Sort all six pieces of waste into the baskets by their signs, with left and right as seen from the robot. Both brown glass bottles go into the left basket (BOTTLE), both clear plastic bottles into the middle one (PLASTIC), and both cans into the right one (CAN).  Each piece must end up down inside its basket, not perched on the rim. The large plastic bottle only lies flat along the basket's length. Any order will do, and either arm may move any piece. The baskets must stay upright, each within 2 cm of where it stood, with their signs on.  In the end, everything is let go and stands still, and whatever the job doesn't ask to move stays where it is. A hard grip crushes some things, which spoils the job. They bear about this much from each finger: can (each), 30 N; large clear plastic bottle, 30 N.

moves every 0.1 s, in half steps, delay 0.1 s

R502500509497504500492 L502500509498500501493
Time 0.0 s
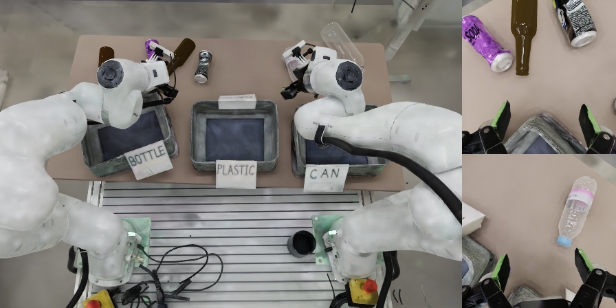C569 R557754413480584550577482561087e607647290 L448759414518586547585510449087e403647293

R504500515494508499492 L503500518496500501493
R512500551483524498494 L512500559484498505495
R518500579472540496500 L519500591474496509500
R521506610463548498500 L530498628466496511500
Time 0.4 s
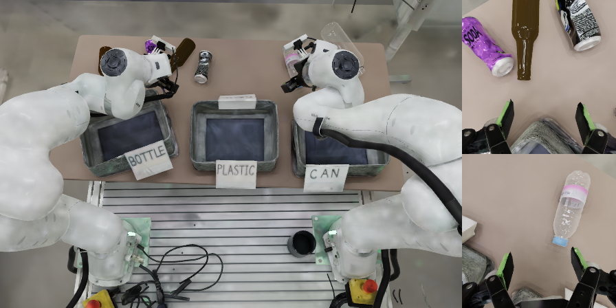C569 R560755422488590542587489548079e604647298 L450759424515591538586507449080e406649303

R520512615461550502500 L531500630464496512500
R510510568478528501500 L522498584476498508500
R507532548486518501500 L518500579478498507500
R507560535484524502500 L516508581474498509500
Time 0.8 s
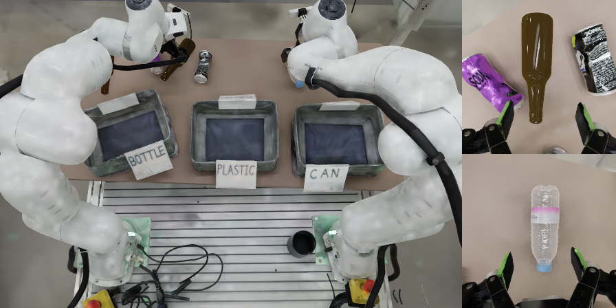C569 R563758438496596526597498525079e601651319 L454760444508598520587503450080e414656327

R509550538487516503500 L516506573479498506500
R505534529496504501500 L514530555488500504500
R499518498500502500500 L506548528490500503500
R498514497 L504542525492500503500
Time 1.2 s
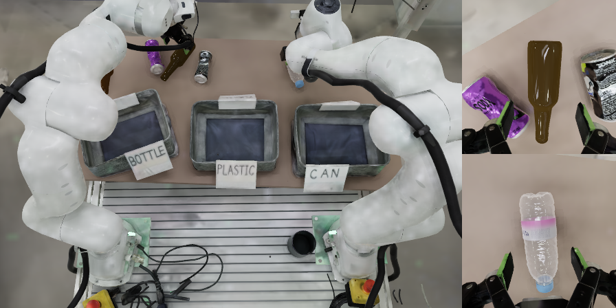C569 R564768443496598520598500518079e600655328 L457766455504600507587500451080e419665341

R502512506 L506530521
R504498505
R500494500 L499492496
hold
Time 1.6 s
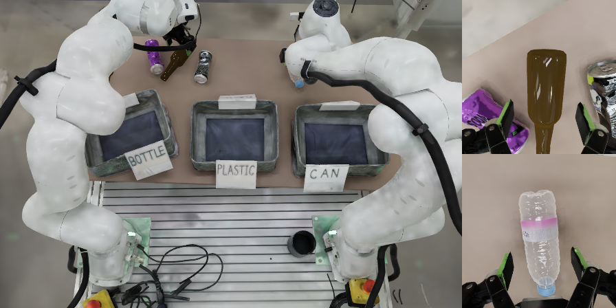C569 R564769443496598520598500517079e600655329 L457769458503600506587500450080e420669345

hold
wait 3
R500514500
R500526500
R500546503
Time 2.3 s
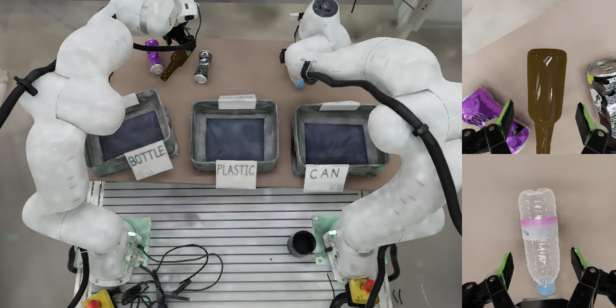C569 R564771443497598520598500517079e599656330 L457770458503600506587500450080e420669345

R501556504
R500542503
R500520503
R498500501500500500460
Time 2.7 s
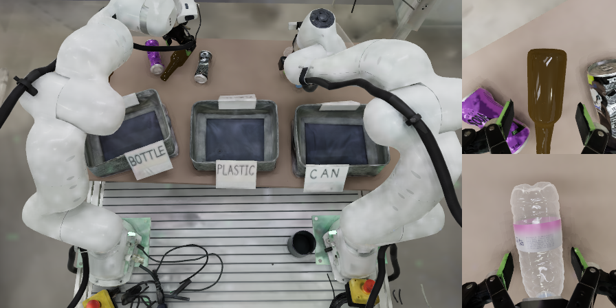C569 R564780443497598520598500517079e599658333 L457770458503600506587500450080e420669345

R501498502500500500460
R500500500500500500460
R500500503500500500460
R498500501500500500470
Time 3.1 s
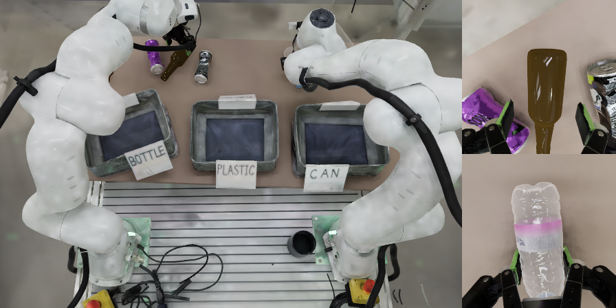C569 R564780443497598520598500517045e599658333 L457770458503600506587500450080e420669345

R498500501500500500480
R500488500500500500480
R501476502500500500480
R494430492500496500490
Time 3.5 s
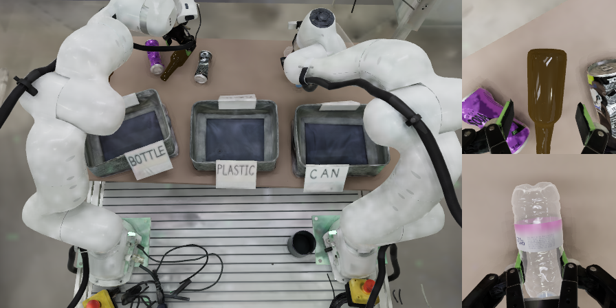C569 R564778443497598520599500517045e599656330 L457770458503600506587500450080e420669345

R487396483498492501490
R461372449498474501490
R443376425498460501490
R433406413498458501490
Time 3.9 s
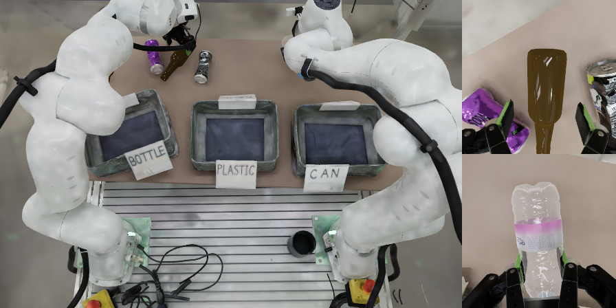C569 R557753435493598520594499535045e600651318 L457770458503600506587500450080e420669345

R440428418498458501490
R461468446498470501490
R477492470500484503490
R496506491500494500490
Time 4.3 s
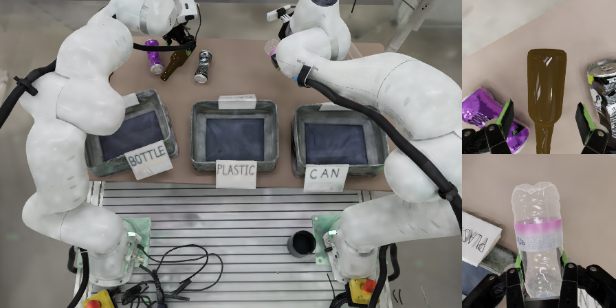C569 R548743422489598517584500555045e600648305 L457770458503600506587500450080e420669345

R496502498
hold
hold
hold
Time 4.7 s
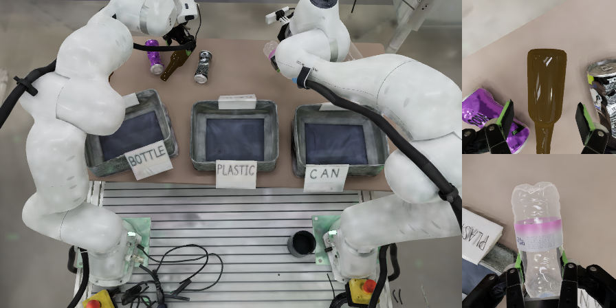C569 R547743422489598517583500555045e600648305 L457770458503600506587500450080e420669345

hold
R492500493502494499490 L500514500
R486500488503490498490 L500526500
R455500464507474492490 L500546500
R430500445512460486490 L499554498
R400500423518448484490 L499538498
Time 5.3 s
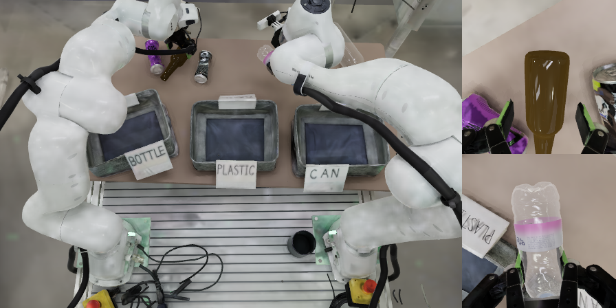C569 R538743415491598519571493570045e600647301 L457778458503600506587500450080e421670347

R397500418522440486490 L500516500
R397502418523438487490
R398502419524438489490
R402502424525444493490
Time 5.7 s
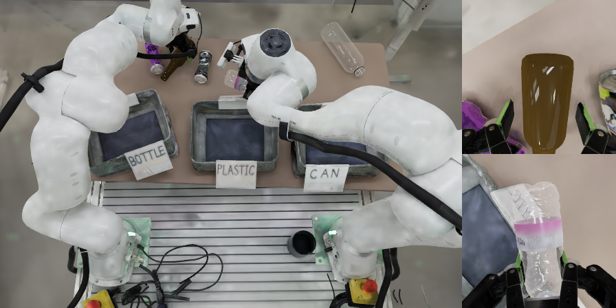C569 R515743397490594532529473592045e599647293 L457780458503600506587501450080e421672348

R408502429523448497490
R438518452517462499490
R458534469510476500490
R483570491506488501490
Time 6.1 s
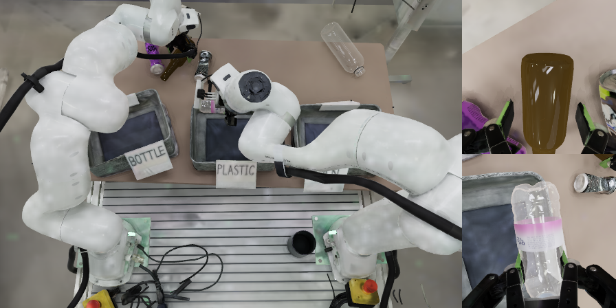C569 R501746384481590539501460592045e597647292 L457780458503600506587501450080e421672348

R489596499
R498610504
R496602505
R495578504
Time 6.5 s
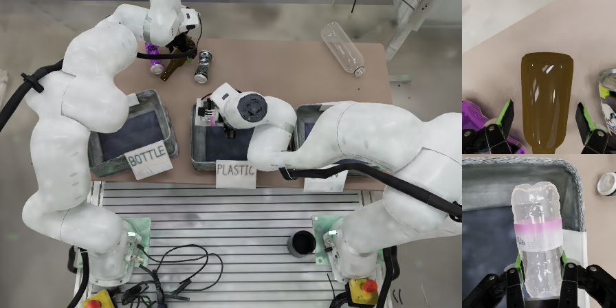C569 R500768384480590539500460592045e593649303 L457780458503600506587500450080e421671348

R494562502
R495532504
R497514502
R498500501500500500515
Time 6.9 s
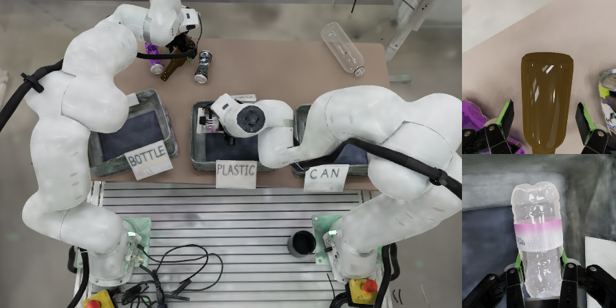C569 R500776384480590540500460591045e590651312 L457780458503600506587500450080e421671348

R499500498500500500515
R500500500500500500515
R500500500500500500507
hold
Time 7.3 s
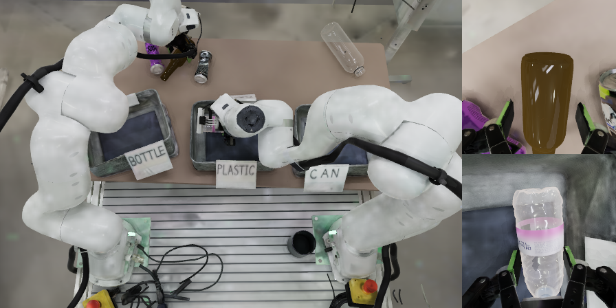C569 R500776384480590540500460591060e590651313 L457780458503600506587500450080e421671348

hold
hold
hold
R499488496 L500500500499500498460
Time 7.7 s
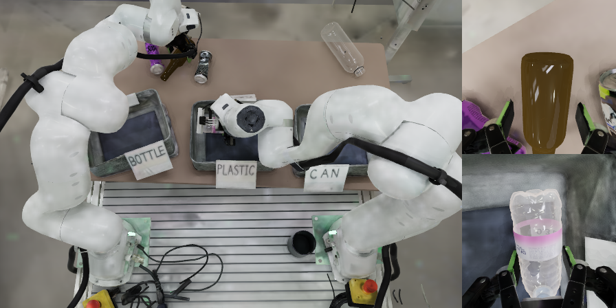C569 R500776384480590540500460591060e591650311 L457780458503600506587500450080e421671348

R500474493 L500500500499500498460
R499432486 L500500500500500500460
R503398480 L501500502500500500460
R515382493497504500500 L501500502500500500467
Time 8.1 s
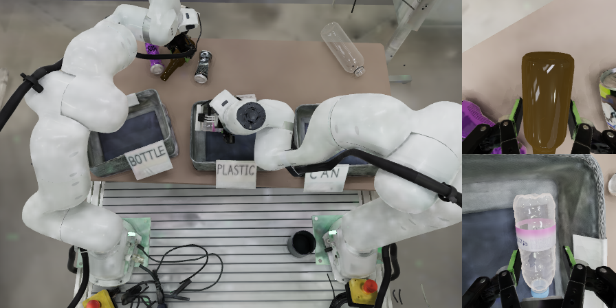C569 R499763383479589540500459591060e593649302 L457780458503600506587500450054e421671348

R528392507494506499500 L498500501500500500472
R560434545492514499527 L500488500500500500472
R584466567490524500527 L500476500500500500472
R604494579488528501524 L497430492500502500490
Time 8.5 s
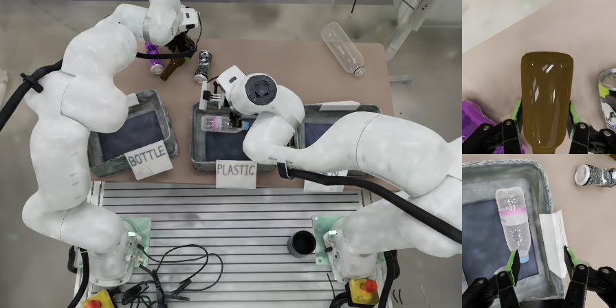C569 R511746390484591538512463592073e599647289 L457778458503600506587500450054e420669346

R606500580488530501514 L492394483500504500490
R610502582487530503505 L476370443500514500490
R607502584488530504500 L465374411500522500490
R604502584488530504500 L450404379500526500490
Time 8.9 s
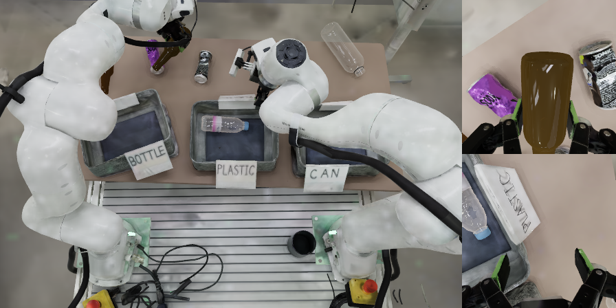C569 R538746410491594532538473589087e601647294 L452750445504600506580501440054e414658329

R607502584488530504500 L447426369500530500490
R604500584489530506500 L447468365499530498490
R607502584489530506500 L446492367500530497490
R604502584489530506500 L446506370502530499490
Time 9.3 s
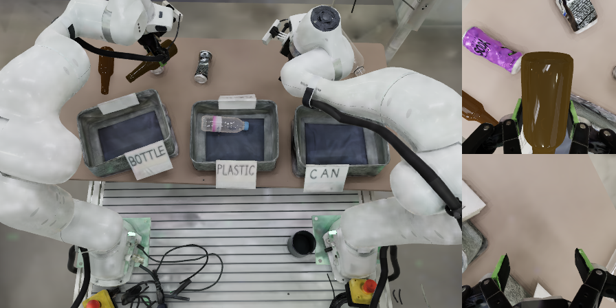C569 R559746426494596528556480580087e602647303 L442743420505600504566500425054e407649305

R603500585489530509500 L446502370502530499490
R606500585489530509500 L451498374502530499490
R609502586490530507500 L453498380500528497490
R604502586492530509500 L465502411500522497490
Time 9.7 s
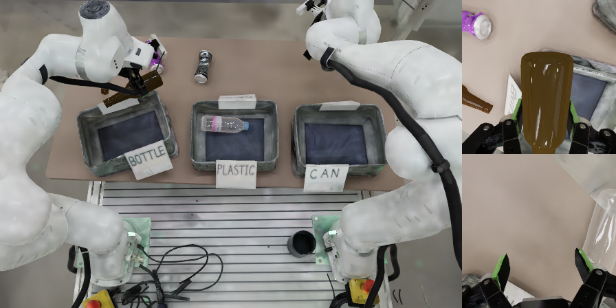C569 R586747446494597522577490563087e605651318 L430743391506600503546500411054e399649279

R603504585493532510500 L474500437500516500490
R596528580493528510500 L489500473500508500490
R590554575493526508500 L497500490
R558578556495518506500
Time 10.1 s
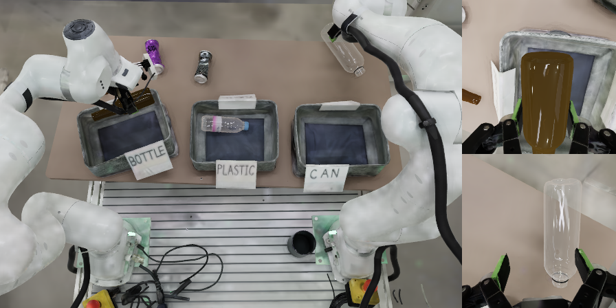C569 R604752460492598519588498547087e607656331 L427743385506600503542500409054e395651270

R538580539498512504500
R512550516
R504526505
R500504500
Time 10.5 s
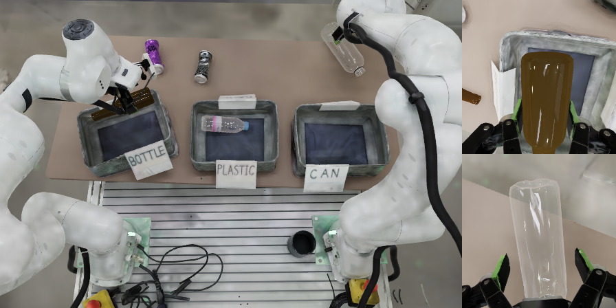C569 R610764465492598518591500542087e609662341 L427743385506600503542500409054e395651270

hold
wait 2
R499516498 L498500501504502502490
R499528498 L498500504509502506490
R499554498 L493510510527504512490
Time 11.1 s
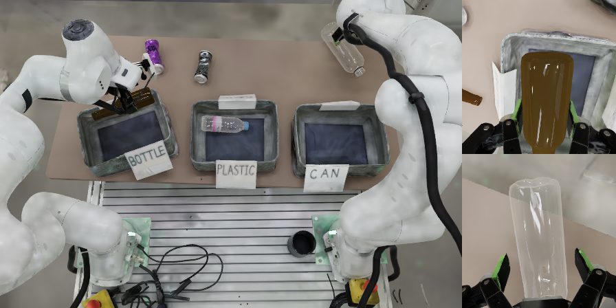C569 R610767465492598518591500542087e609663342 L427743386505600505541503409054e395651267

R498568501 L491518517542506518490
R498558501 L489558516545506519490
R498536504 L489588516541506517490
R498508501 L492606516527504512490
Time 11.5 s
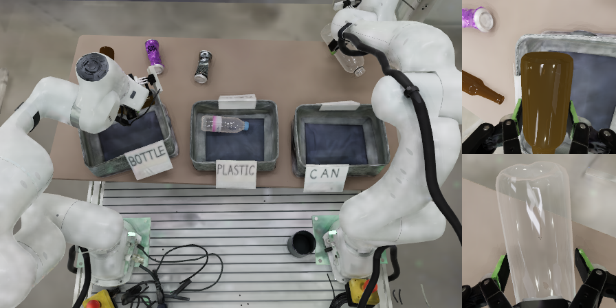C569 R609778465492598518591500542087e609665345 L426753389495594534534534412054e398653263

L496606511515502506490
L499586511
L499572508
L498544504
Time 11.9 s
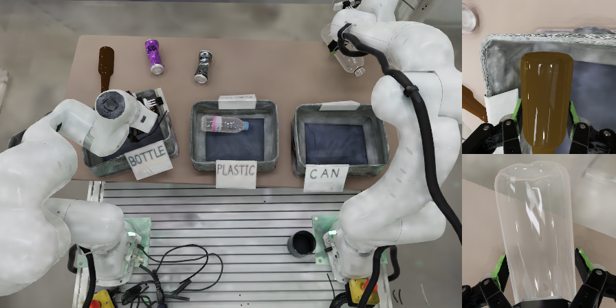C569 R609778465492598518591500542087e609666345 L425773390493592540532540414054e406650272

L501524502
L501506502
hold
L498498501501500502514
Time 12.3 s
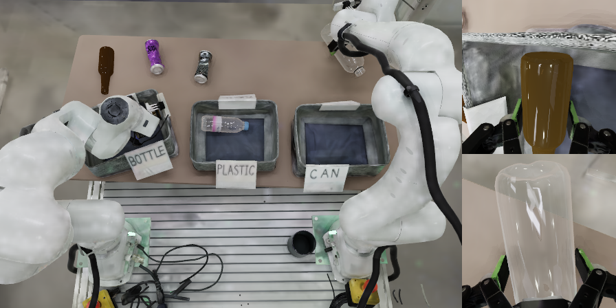C569 R609778465492598518591500542087e609666345 L426776391493591540532540414054e409649278

L498498501501500502507
L498498501500500500507
hold
hold
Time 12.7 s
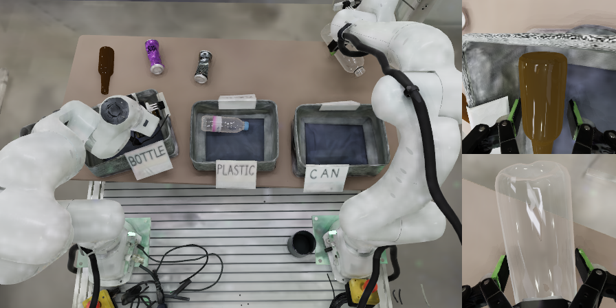C569 R609778465492598518591500542087e609666345 L425776391492591541532541415061e409649278

hold
hold
hold
R500500500500500500488 L502488496
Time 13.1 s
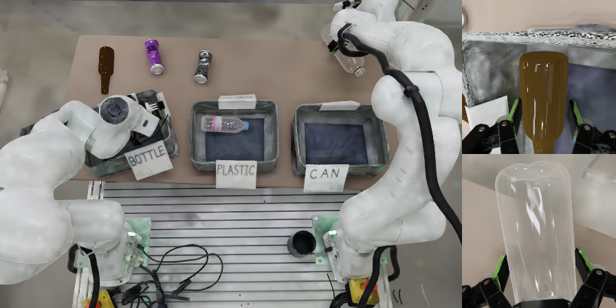C569 R609778465492598518591500542087e609666345 L425776391492591540532541414061e408649276

R500500500500500500488 L504476495
R500500500500500500491 L504430489
L503394485
R500488500 L495376496497492500500
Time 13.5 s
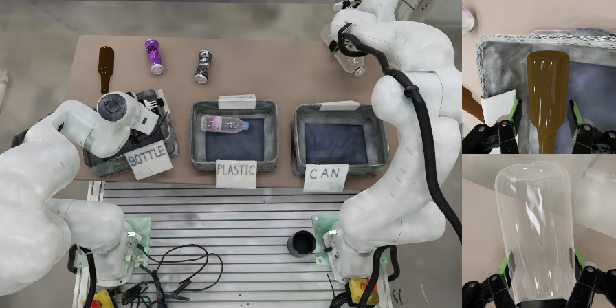C569 R609778465492598518591500542075e609665345 L426763389493591541532541415061e404651268

R500476500 L485386514494486499500
R494430492498498501500 L461432558489468496519
R486394485498496501500 L448464583484452492519
R457368457500486500500 L432494605483442491516
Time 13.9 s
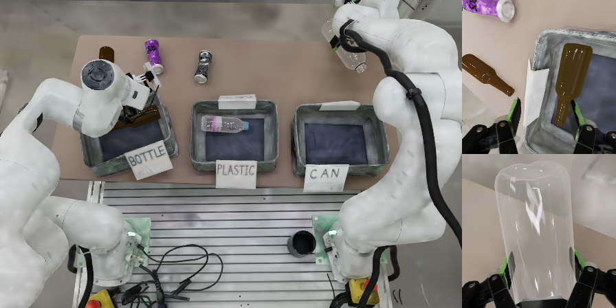C569 R608766464490598519590501544075e608661339 L419747398488594532553533422073e401652267

R432374434499478498500 L436496610483436488508
R406402413499474498500 L435494606485436487500
R402418409499472498500 L436494607488436484500
R400460405499470498500 L436504607491436482500
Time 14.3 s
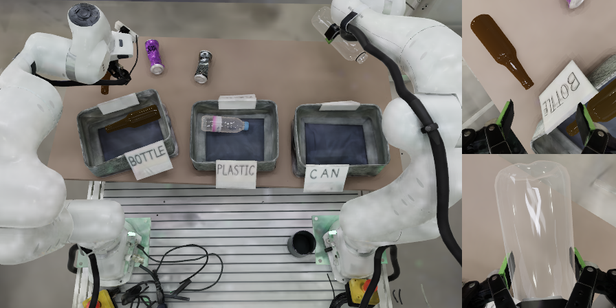C569 R589743449487598516579500561075e606652322 L405747420488598515587518455080e404648296

R399486404500470500500 L433514607491436482500
R400504405500470500500 L438548600494442482500
R402502409500470500500 L445574593497448482500
R415496422500476500500 L463592564500462487500
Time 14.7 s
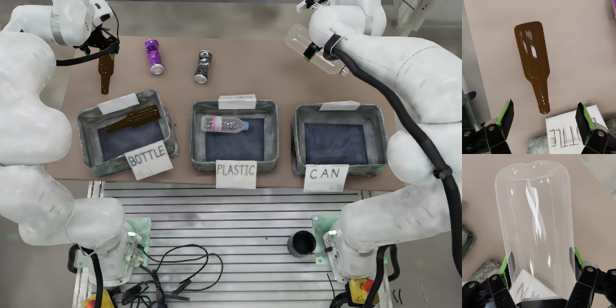C569 R567741428484598513562500578075e603648308 L392757441497600506600503498080e401653321

R428498432500480500500 L473584543502476493500
R460500460500486500500 L492546519502488499500
R477500477501494502500 L496522508
R496498495 L497502502
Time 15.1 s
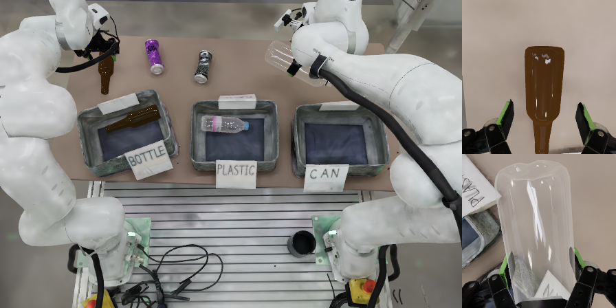C569 R556741419483598511554500584075e603647301 L389770447500600507600500508080e399658333

L496500501
L496500501
hold
hold
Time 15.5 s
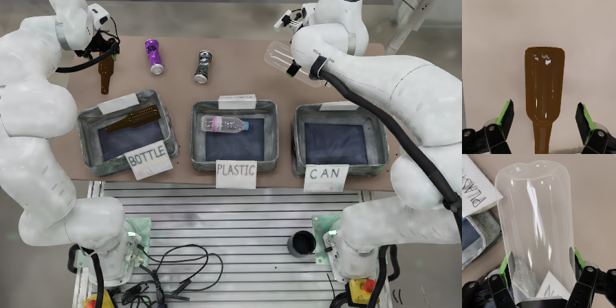C569 R556741419483598511554500584075e603647301 L388770447499600507600500508080e399658333

hold
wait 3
R494500492497498500500 L498512501
R489500486497496500500 L498526501
R460498458494488505500 L497546502
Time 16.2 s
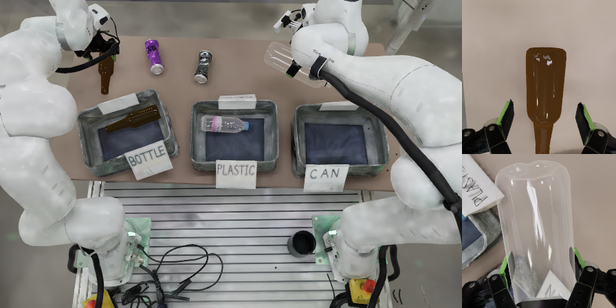C569 R555741417483598510553501585075e603647300 L388772447499600507600500508080e398659334

R436498433490480507500 L497554502
R414500407486474508500 L498536501
R409500401485472507500 L501514502
R405500396482472506500
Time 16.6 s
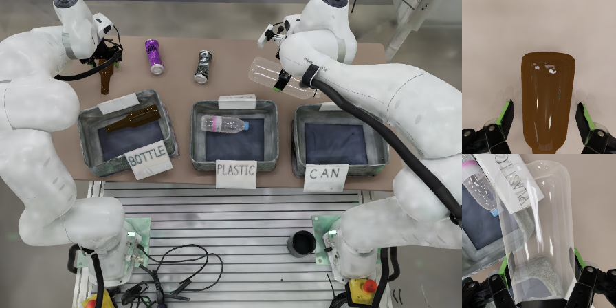C569 R538741399477597496536512593075e602647296 L388780447499600507600500508080e398661337

R407498398482472506500
R406498401482472506500
R405500402484472505500
R412512409484474502500
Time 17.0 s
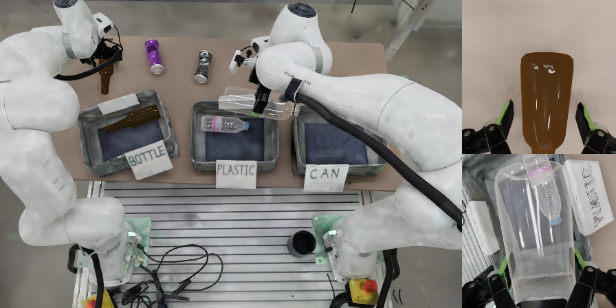C569 R518740376476595479514525596075e600647296 L388780447499600507600500508080e398661337

R416522413484476502500
R439558441487482503500
R458588462491488502500
R480608487
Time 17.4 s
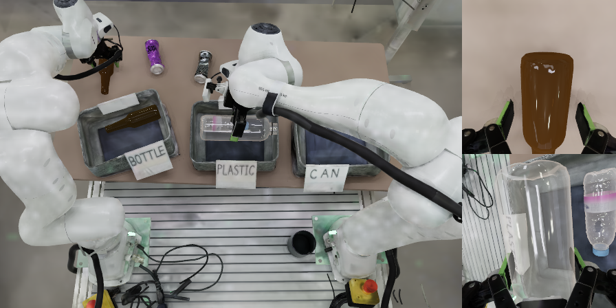C569 R505752361480592467501534594075e596648301 L388780447499600507600500508080e398661337

R489604496
R497582502
R498568501
R496540501
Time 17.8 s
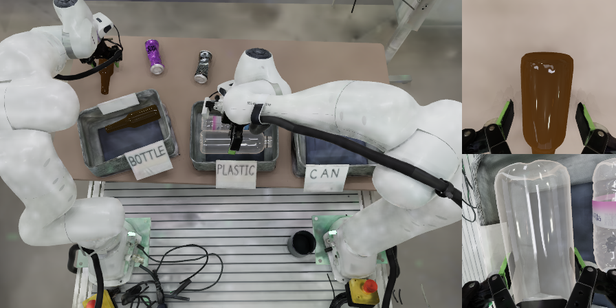C569 R504770361480592466500534594075e591650309 L388780447499600507600500508080e398661337

R496522501
R497504502500500500508
R498500501500500500508
R498502501500500500506
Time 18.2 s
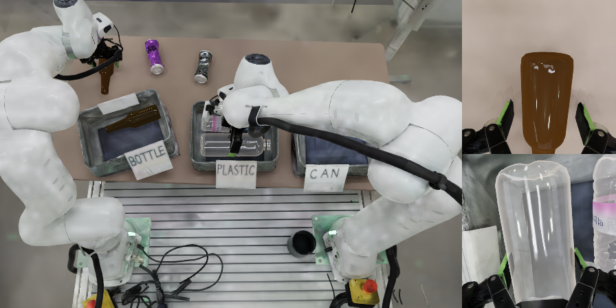C569 R504773361480592467500534594084e590650311 L388780447499600507600500508080e398661337

hold
hold
hold
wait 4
R500488503 L500500500500500500460
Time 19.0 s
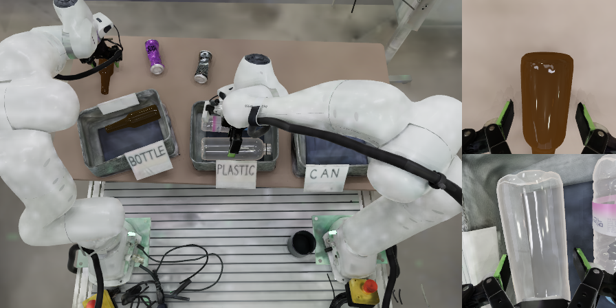C569 R504773361480592466500534594083e590650311 L388780447499600507600500508080e398661337

R499474506 L500500500500500500460
R499430518500506500500 L500500500500500500460
R498394530499510498500 L500500500500500500460
R489384559500528497500 L500500500500500500467
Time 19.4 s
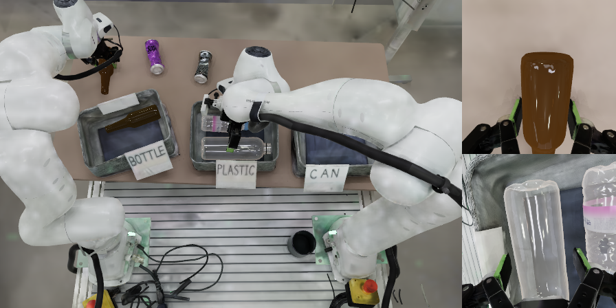C569 R503760365478592468504534594083e592650309 L388780447499600507600500508054e398661337

R480400583501546494500 L500500500500500500472
R472450605502558493485 L500488500500500500472
R470480612501562492485 L500474500500500500472
R466502617502564493489 L504428492500504500490
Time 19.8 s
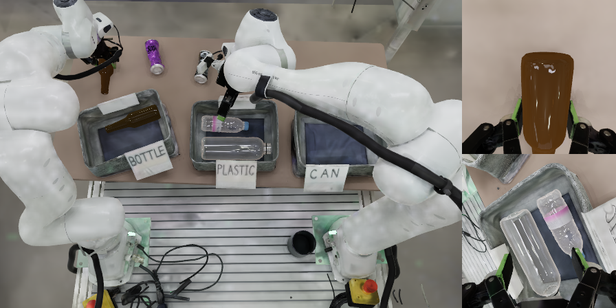C569 R498746386471594480544531584070e592651312 L388778447499600507600500508054e398659334

R466502617501564492500 L508394484500508500490
R466498614501564492500 L527372447499526498490
R466498614500564490500 L542374417499542498490
R468500616498566491500 L559404387500554497490
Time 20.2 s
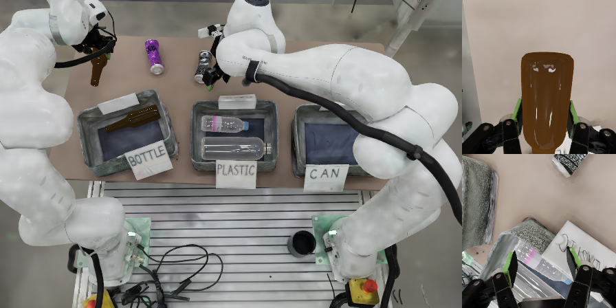C569 R491747411470595496581528552069e585657325 L393753438500600506599500489054e401653319

R467498618498566491500 L562424377502562499490
R466516614497564492500 L567468373500562497490
R468532610495562494500 L565490377500562497490
R475566592495550494500 L554504396500552497490
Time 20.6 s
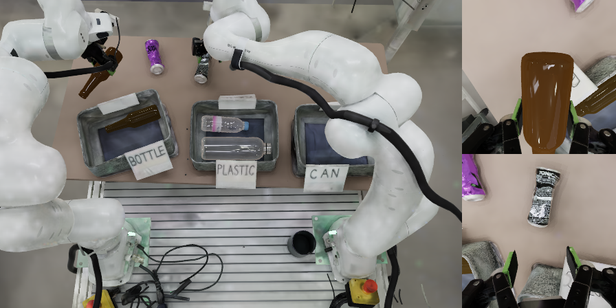C569 R484751436475597507597524505069e576669338 L406743411503600505583500444054e404647293

R480584576496538495500 L546502412502542499490
R485574539498522497500 L527498449502528499490
R492550519502510499500 L517500472500514497490
R500516503 L504500495
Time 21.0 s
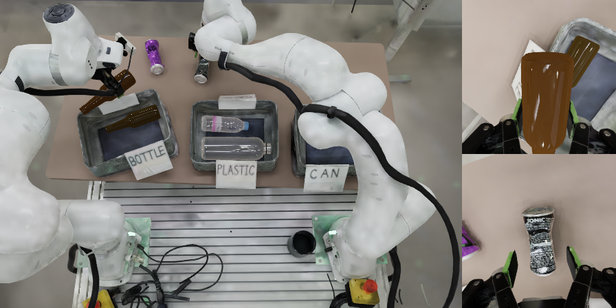C569 R481767447479597509597522486069e568681347 L413743398504600505568500427054e404648279

R502502499
R502498499 L504498502
hold
hold
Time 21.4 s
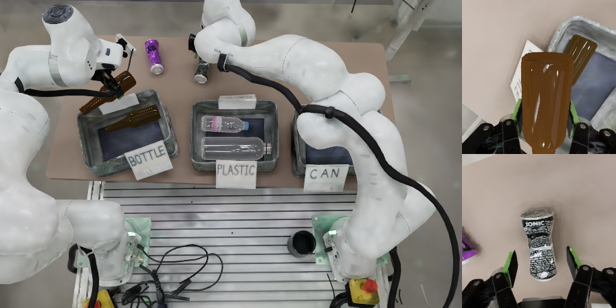C569 R481767447479597510596522486069e568682347 L413743398505600504568500427054e404648278

hold
hold
hold
hold
hold
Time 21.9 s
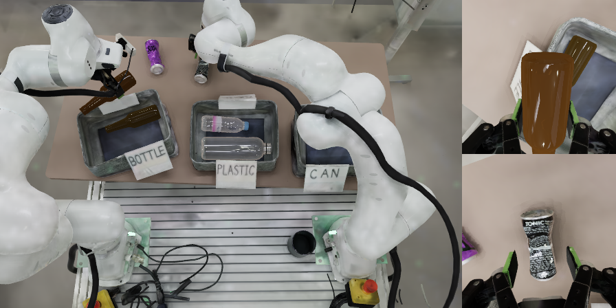C569 R482767447480597510597522486069e568682347 L413743398505600505568500427054e404648277

hold
R496512501 L503500490500504500490
R491526502 L505500481500508500490
R485550507 L515500441496522498490
R480564510 L522500407495534496490
R483550508 L526504389494538495490
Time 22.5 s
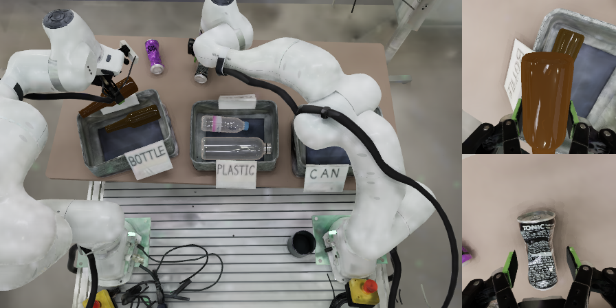C569 R479776447480597509597521486069e566685349 L416743387507600501555497416054e402650270

R489528506 L526508392495538496490
R497504502 L517542424495528496490
L510570454497516500490
L502602483499508498490
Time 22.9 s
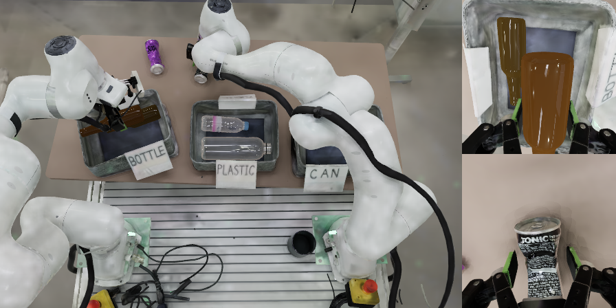C569 R478780447480597510597522486069e565688350 L420750370509600496535493407054e398654259

L502608499
L501598504
L500588503
L501558502
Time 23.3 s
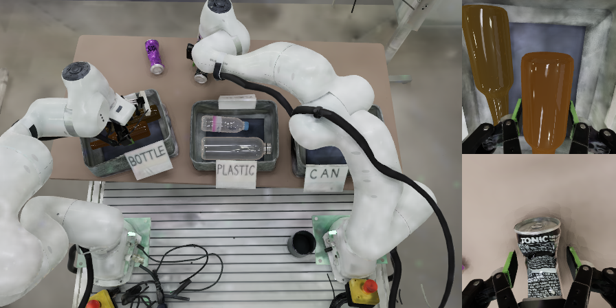C569 R478780447480597510597522486069e565688350 L420771369509599496534493406054e398652266

L500540503
L500514503
L500506500
L500500497500500500514
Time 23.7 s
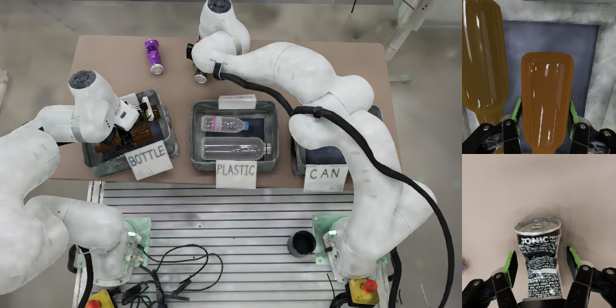C569 R478780448480597510597522486069e565688350 L420776370509599496534493406054e399650271

L499500498500500500507
L499500498500500500507
hold
hold
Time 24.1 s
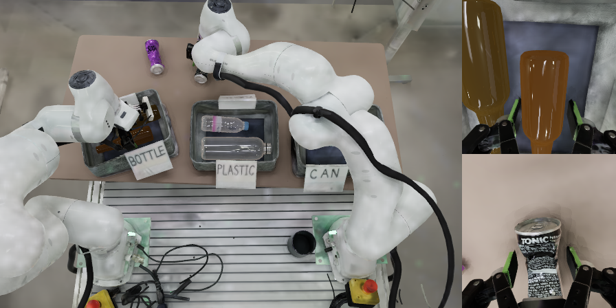C569 R478780448480597510597522486069e565688350 L420776370509599496534493406061e399650271

hold
hold
hold
R500500500500498500473 L500488500
R500500500500498500473 L498476501
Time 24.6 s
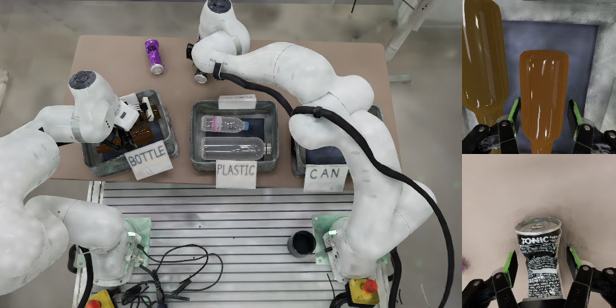C569 R478780447479597510597522486065e565688350 L420776369509599496534493406061e399650270

R500500500500500500476 L501430514500494500500
R500500500500500500487 L499396526501488502500
L507378565501470502500
L510388595502454499500
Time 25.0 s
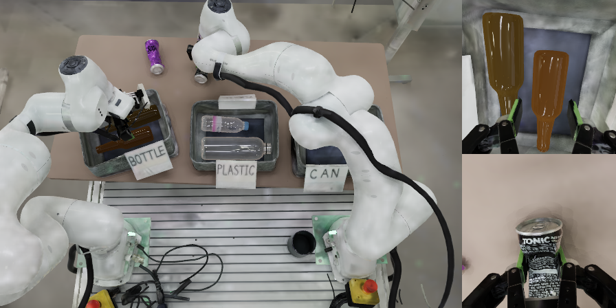C569 R478780448479597510597522486042e565688350 L421756376510599499546495411061e399651268

R500488500 L519434629503444498511
R500474500 L520466641503438498511
R508430494 L521492643504438499508
R519396488 L521496643504438499500
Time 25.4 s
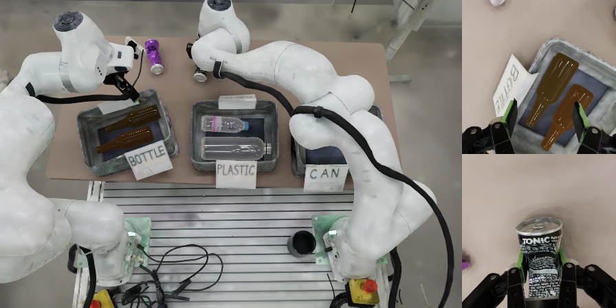C569 R478774448479597510597522486042e567684348 L425746404511599508580495440072e403648285

R554374466498498497500 L518500642506436501500
R583378447498498494500 L518500642507436502500
R608406430498498494500 L520510641506436505500
R619428422499496496500 L518520642506436505500
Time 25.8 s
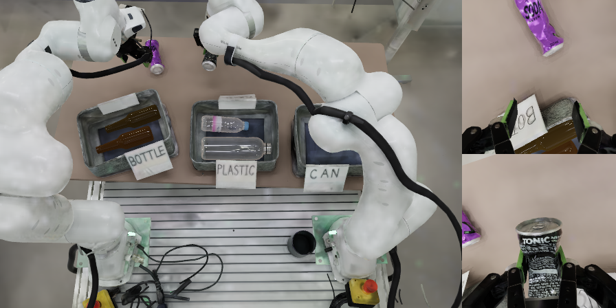C569 R493748439482598509597519487042e576668337 L428747434505598517599497486072e406650310

R623472421499496496500 L517558631504444505500
R622494422499496496500 L516586616504452505500
R617508423501496494500 L511592577502466503500
R617502423502496496500 L508576550504480502500
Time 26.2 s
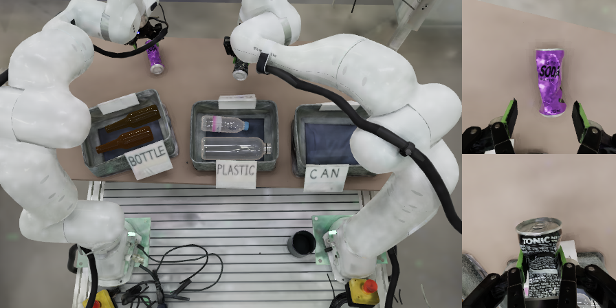C569 R519744422487599507599514491042e591653318 L431763457496598519598500521072e408658332

R622500422502496496500 L501538517503492500500
R622500422500498497500 L498518507
R618502424499498496500 L503506500
R620502423501496494500 L503502500
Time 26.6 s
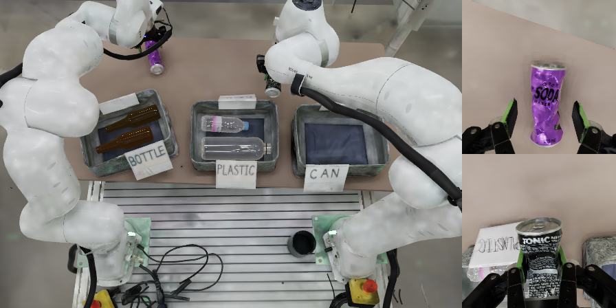C569 R544744406490599507599510493042e604647298 L431769459495598520597500525072e409662339

R622502422501496494500
R622502422502496496500
R620502423499496496500
R619500422499496496500
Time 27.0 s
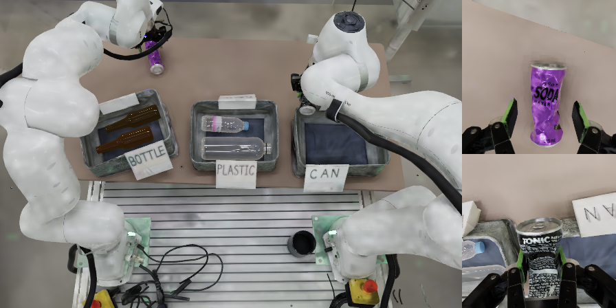C569 R570744390494600507600506496042e615649277 L431769460495598520597500525072e409662339

R609500429499496496500
R602502432502496496500
R572504452
R546504468
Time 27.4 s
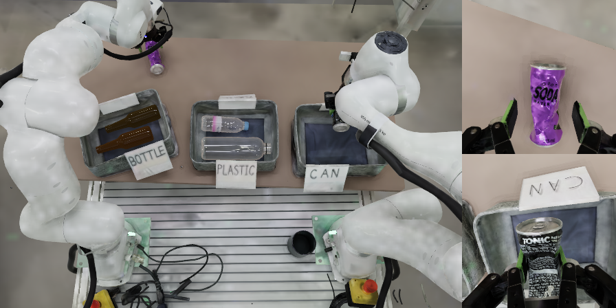C569 R591743377498600507600502498042e622655260 L431769460495598520597500525072e409662339

R517502487
R506502495
hold
hold
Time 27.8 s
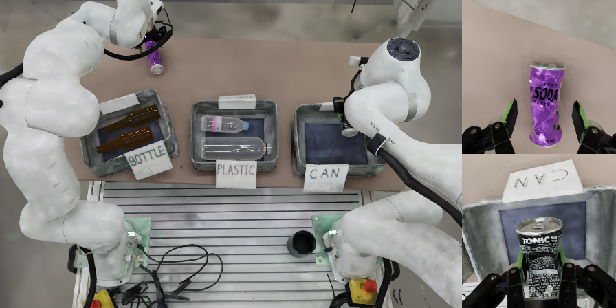C569 R593744375497600507600503498042e623657255 L431769460495598520597500525072e409662339

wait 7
R512512496499500498500 L500514500
R526522491500498497500 L502526499
R542558486499498496500 L502548499500498500500
R546586485502498496500 L502558499
R528608494 L500544500
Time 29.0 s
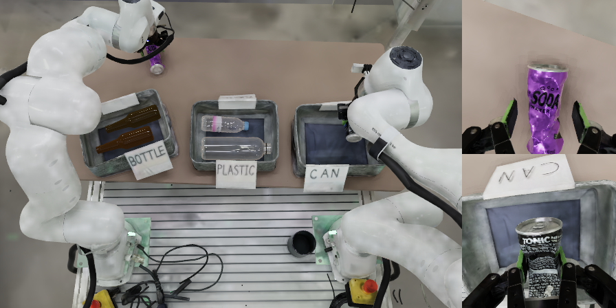C569 R600754372499600506600501500042e622657256 L431778459495598520597500526072e409664341

R510606503 L500524500
R500590507
R503574508
R504544505
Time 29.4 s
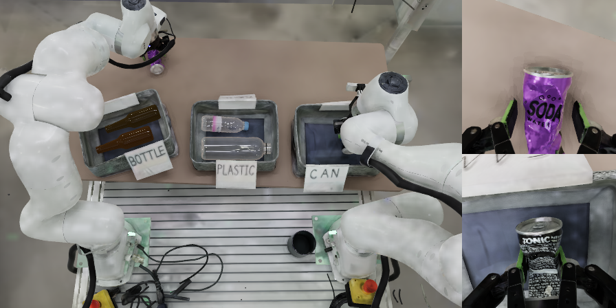C569 R601774372500600506600500500042e619653263 L431781460495598520597500525072e410665343

R502524503
R502508503
R504504502
R503502500500500500513
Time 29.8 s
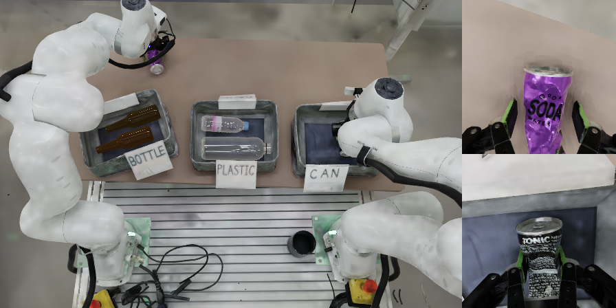C569 R601777372500600507600500500042e618652267 L431781459495598520597500526072e410665343

R503500500500500500513
R501500502500500500510
hold
hold
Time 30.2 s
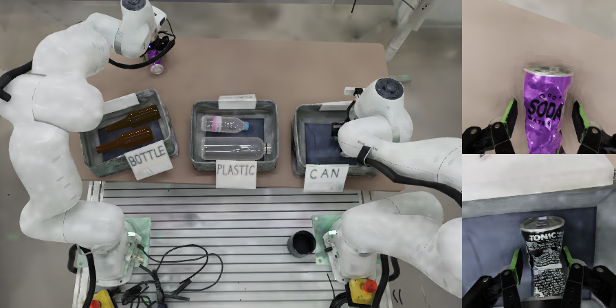C569 R601777372499600507600501500055e618652267 L431781459495598520597500526072e410665343

hold
R501488502 L500500500500498500472
R501476502 L500498500500498500472
R512430499 L500498500500500500475
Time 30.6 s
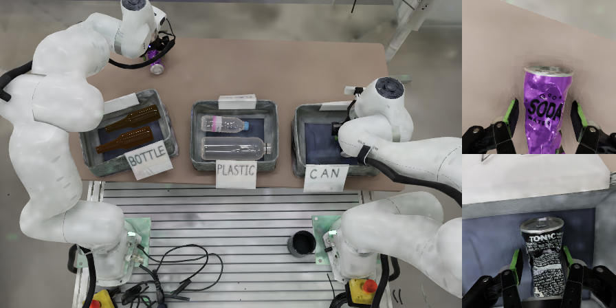C569 R602775373500600507600500500055e619653264 L431780459495598520596500526060e410665343

R522394496 L500500500500500500485
R564368494 L500502500500500500494
R597374491
R630402496 L500490500
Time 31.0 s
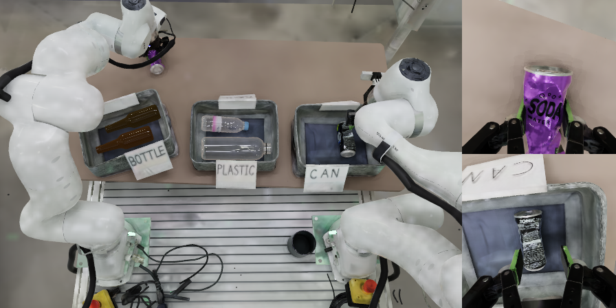C569 R614750373500600508600500500055e620659252 L431780459495598520597500526045e410664342

R636422499 L500476500
R633462499 L508430497
R628488500 L516392491
R603504499 L553370467497504500500
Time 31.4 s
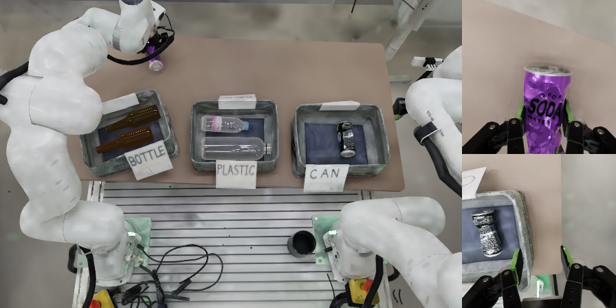C569 R643740372500600507600500500055e619659251 L433768459494598521596500526045e410661337

R580500502 L581374451
R540498502 L607402438499506498500
R517500502 L605422437
L581464448500502500500
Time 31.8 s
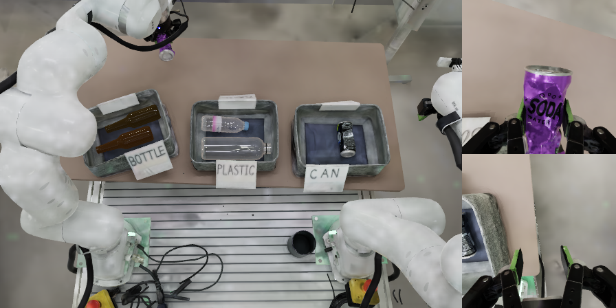C569 R655740372499600507600501500055e619657254 L453745447496598520597500522045e412655326

L559488462500504500500
L526504485
L511500494
L503496500
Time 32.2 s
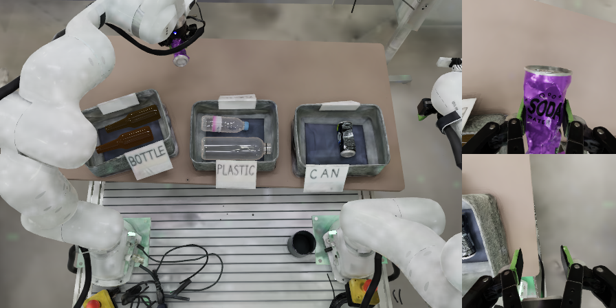C569 R655740373500600507600500500055e619657255 L461744442496598520598500521045e414654323

hold
hold
hold
L511500494
L517500489
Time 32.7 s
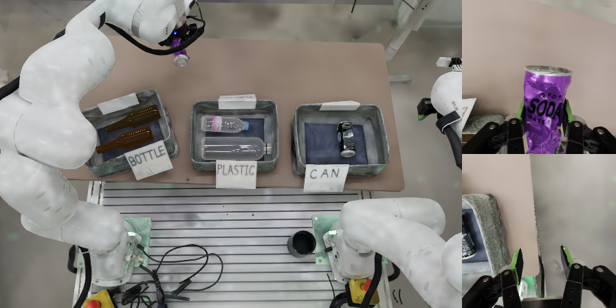C569 R654740373500600507600500500055e619657255 L461744442496598520598500521045e414653322

L550500469
L576498452
L604496432501498502500
L611498428
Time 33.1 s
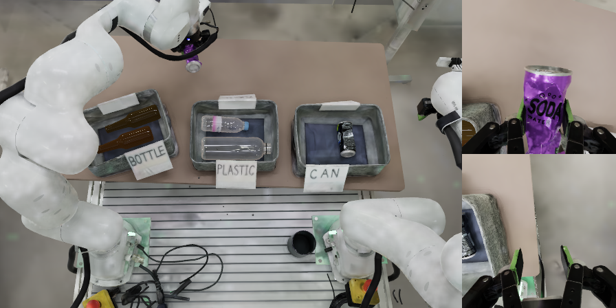C569 R654740373499600507600501500055e619657255 L480743430496598520598500521045e417653320

L614500428
L613500431500498500500
L616498434
L617498433498496501500
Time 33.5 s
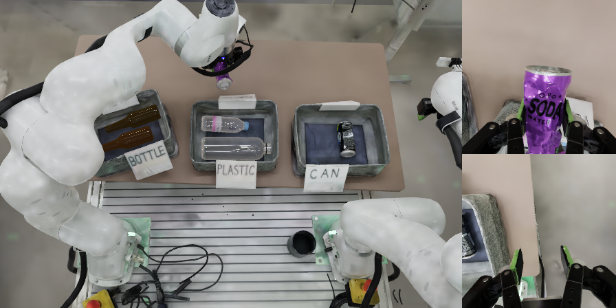C569 R654740373499600507600501500055e619657255 L502743416496598520598499522045e422654319

L616500431
L616500434
L616498434
L617498433501498502500
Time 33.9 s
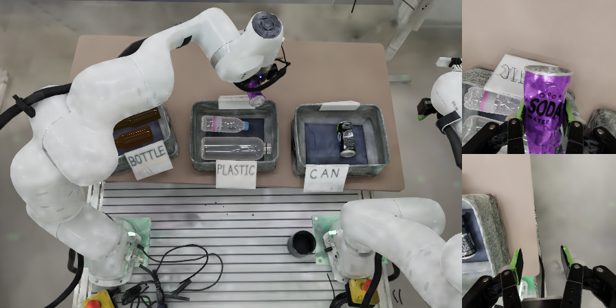C569 R654740373499600507600501500055e619657255 L527744400496598519597500523045e432658322

L619498432
L620498433
L619498434500496500500
L617496436
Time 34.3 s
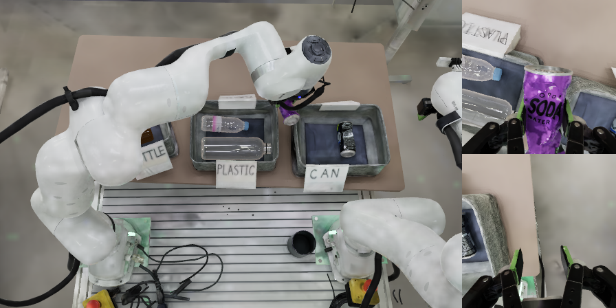C569 R654740373499600507600501500055e619657255 L553744384495598520597500524045e446668324

L616502434
L614508435
L592542452
L572570465501498502500
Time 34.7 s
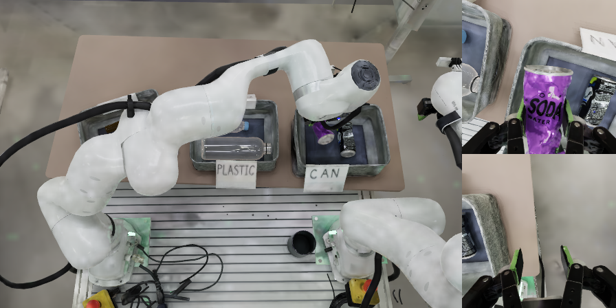C569 R654740373499600507600501500055e619657255 L576748369495598520597500525045e462682323

L539596485
L520600497
L504590505
L500580503
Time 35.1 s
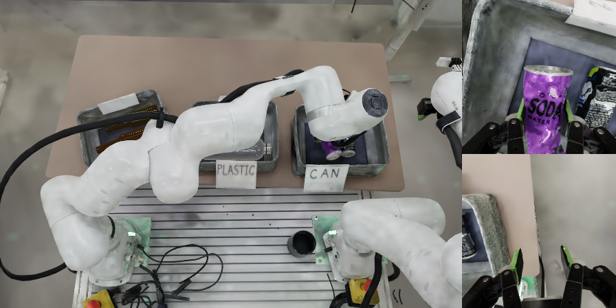C569 R654740373499600507600501500055e619657255 L581769367494598520597501526045e470693323

L500554500
L501534502
L501510504
L501504502
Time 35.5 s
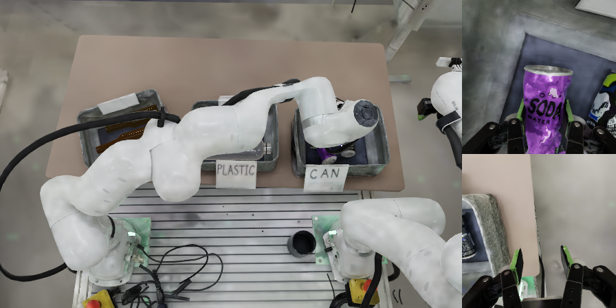C569 R654740373499600507600501500055e619657255 L581777367494598520597501526045e470694324

L501500502500500500513
L501500502500498500513
L501498502500498500511
hold
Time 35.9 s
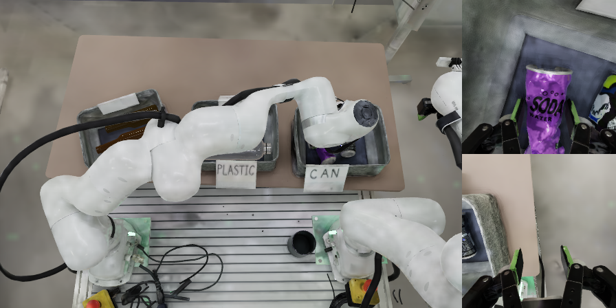C569 R654740373499600507600501500055e619657255 L581777367494598520596500526058e470694324

hold
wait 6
L500488500
L500476500
L500432500
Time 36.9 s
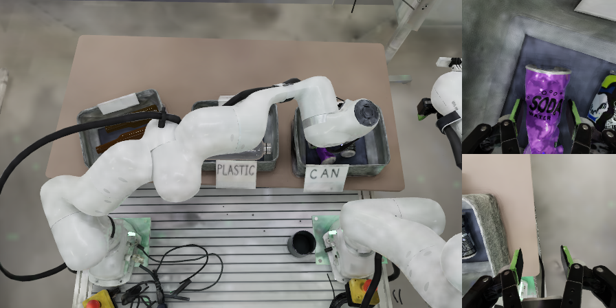C569 R654740373499600507600501500055e619657255 L582775367494598520596500526058e470694323

L499396498
L497372500
L497376500
L500408500
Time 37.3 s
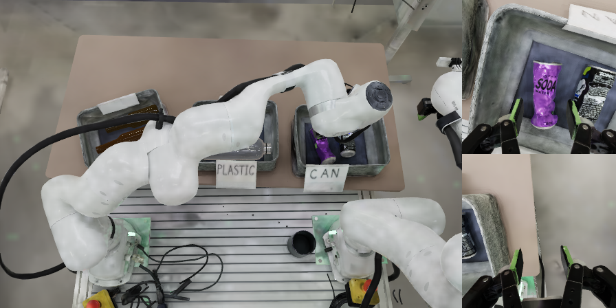C569 R654740373499600507600501500055e619657255 L581750367494598520596500526058e471693320

L503432500
L503470500
L501492502e506510498
L500502503e492486503
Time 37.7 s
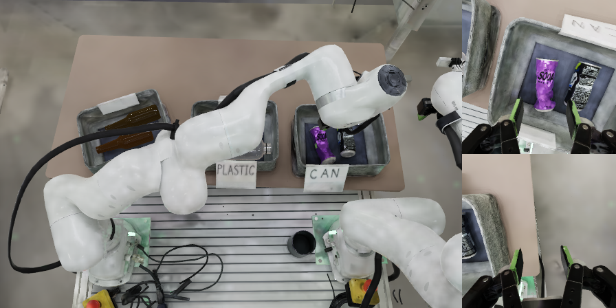C569 R654740373499600507600501500055e619657255 L582742367494598520597501526058e475699318

L498500504e489482506
L500498503e492486506
Le490486507
Le492488509
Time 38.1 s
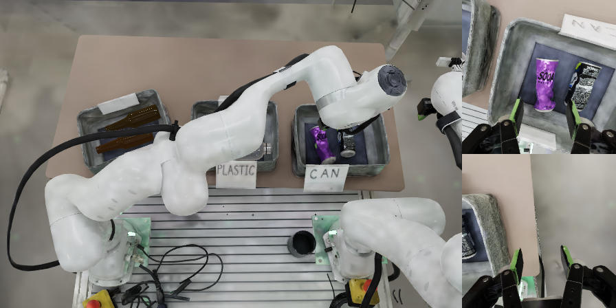C569 R654740373499600507600501500055e619657255 L581742367494598520596501526058e475699317

Le490486507
Le490486507
Le492486509
Le490486507
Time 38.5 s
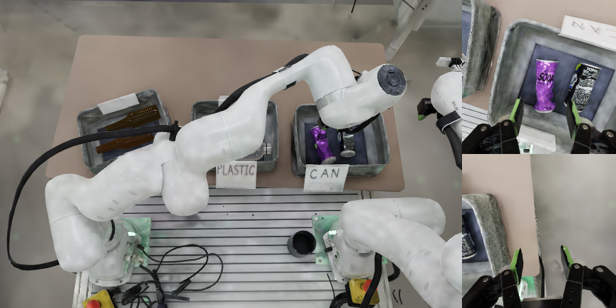C569 R654740373499600507600501500055e619657255 L581742367494598520596501526058e475699317

Le490486507
Le490486507
Le490486507
Le490486507
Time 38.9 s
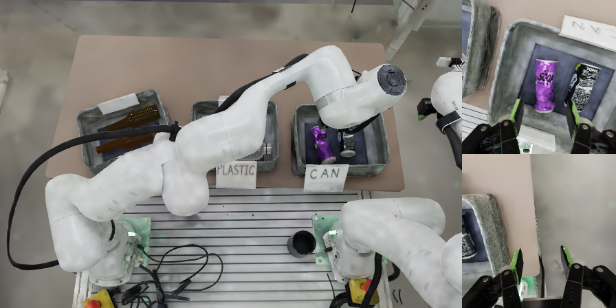C569 R654740373499600507600501500055e619657255 L581742367494598520596501526058e475699317

Le490486507
Le490486507
Le490486507
Le492486509
Le492486509
Le490486507
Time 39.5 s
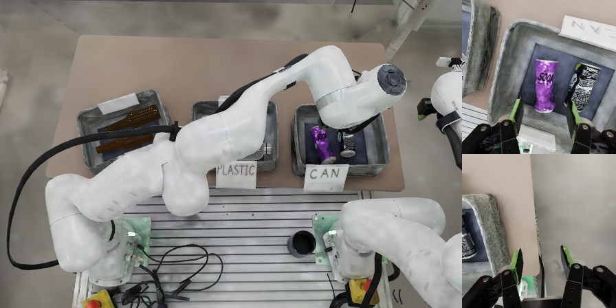C569 R654740373499600507600501500055e619657255 L582742367494598520596501526058e475699317

Le490484507
Le490484507
Le490484507
Le490484507
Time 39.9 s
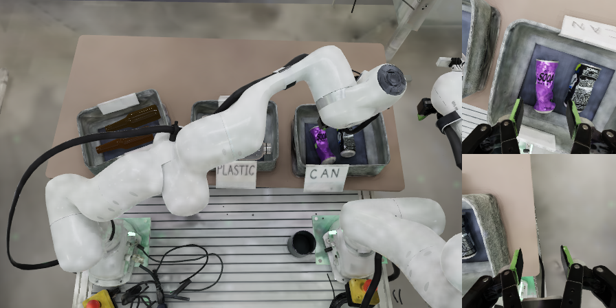C569 R654740373499600507600501500055e619657255 L582742367494598520596501526058e475699317

Le489484509
Le489484509
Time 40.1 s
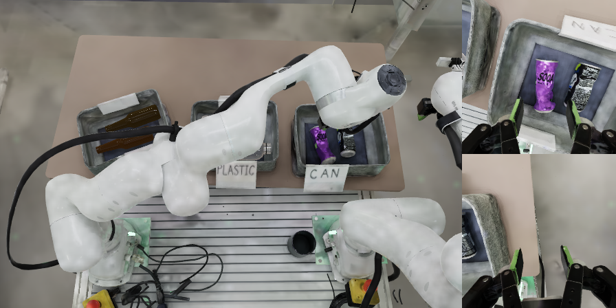C569 R654740373499600507600501500055e619657255 L582742367494598520596501526058e475699317

done
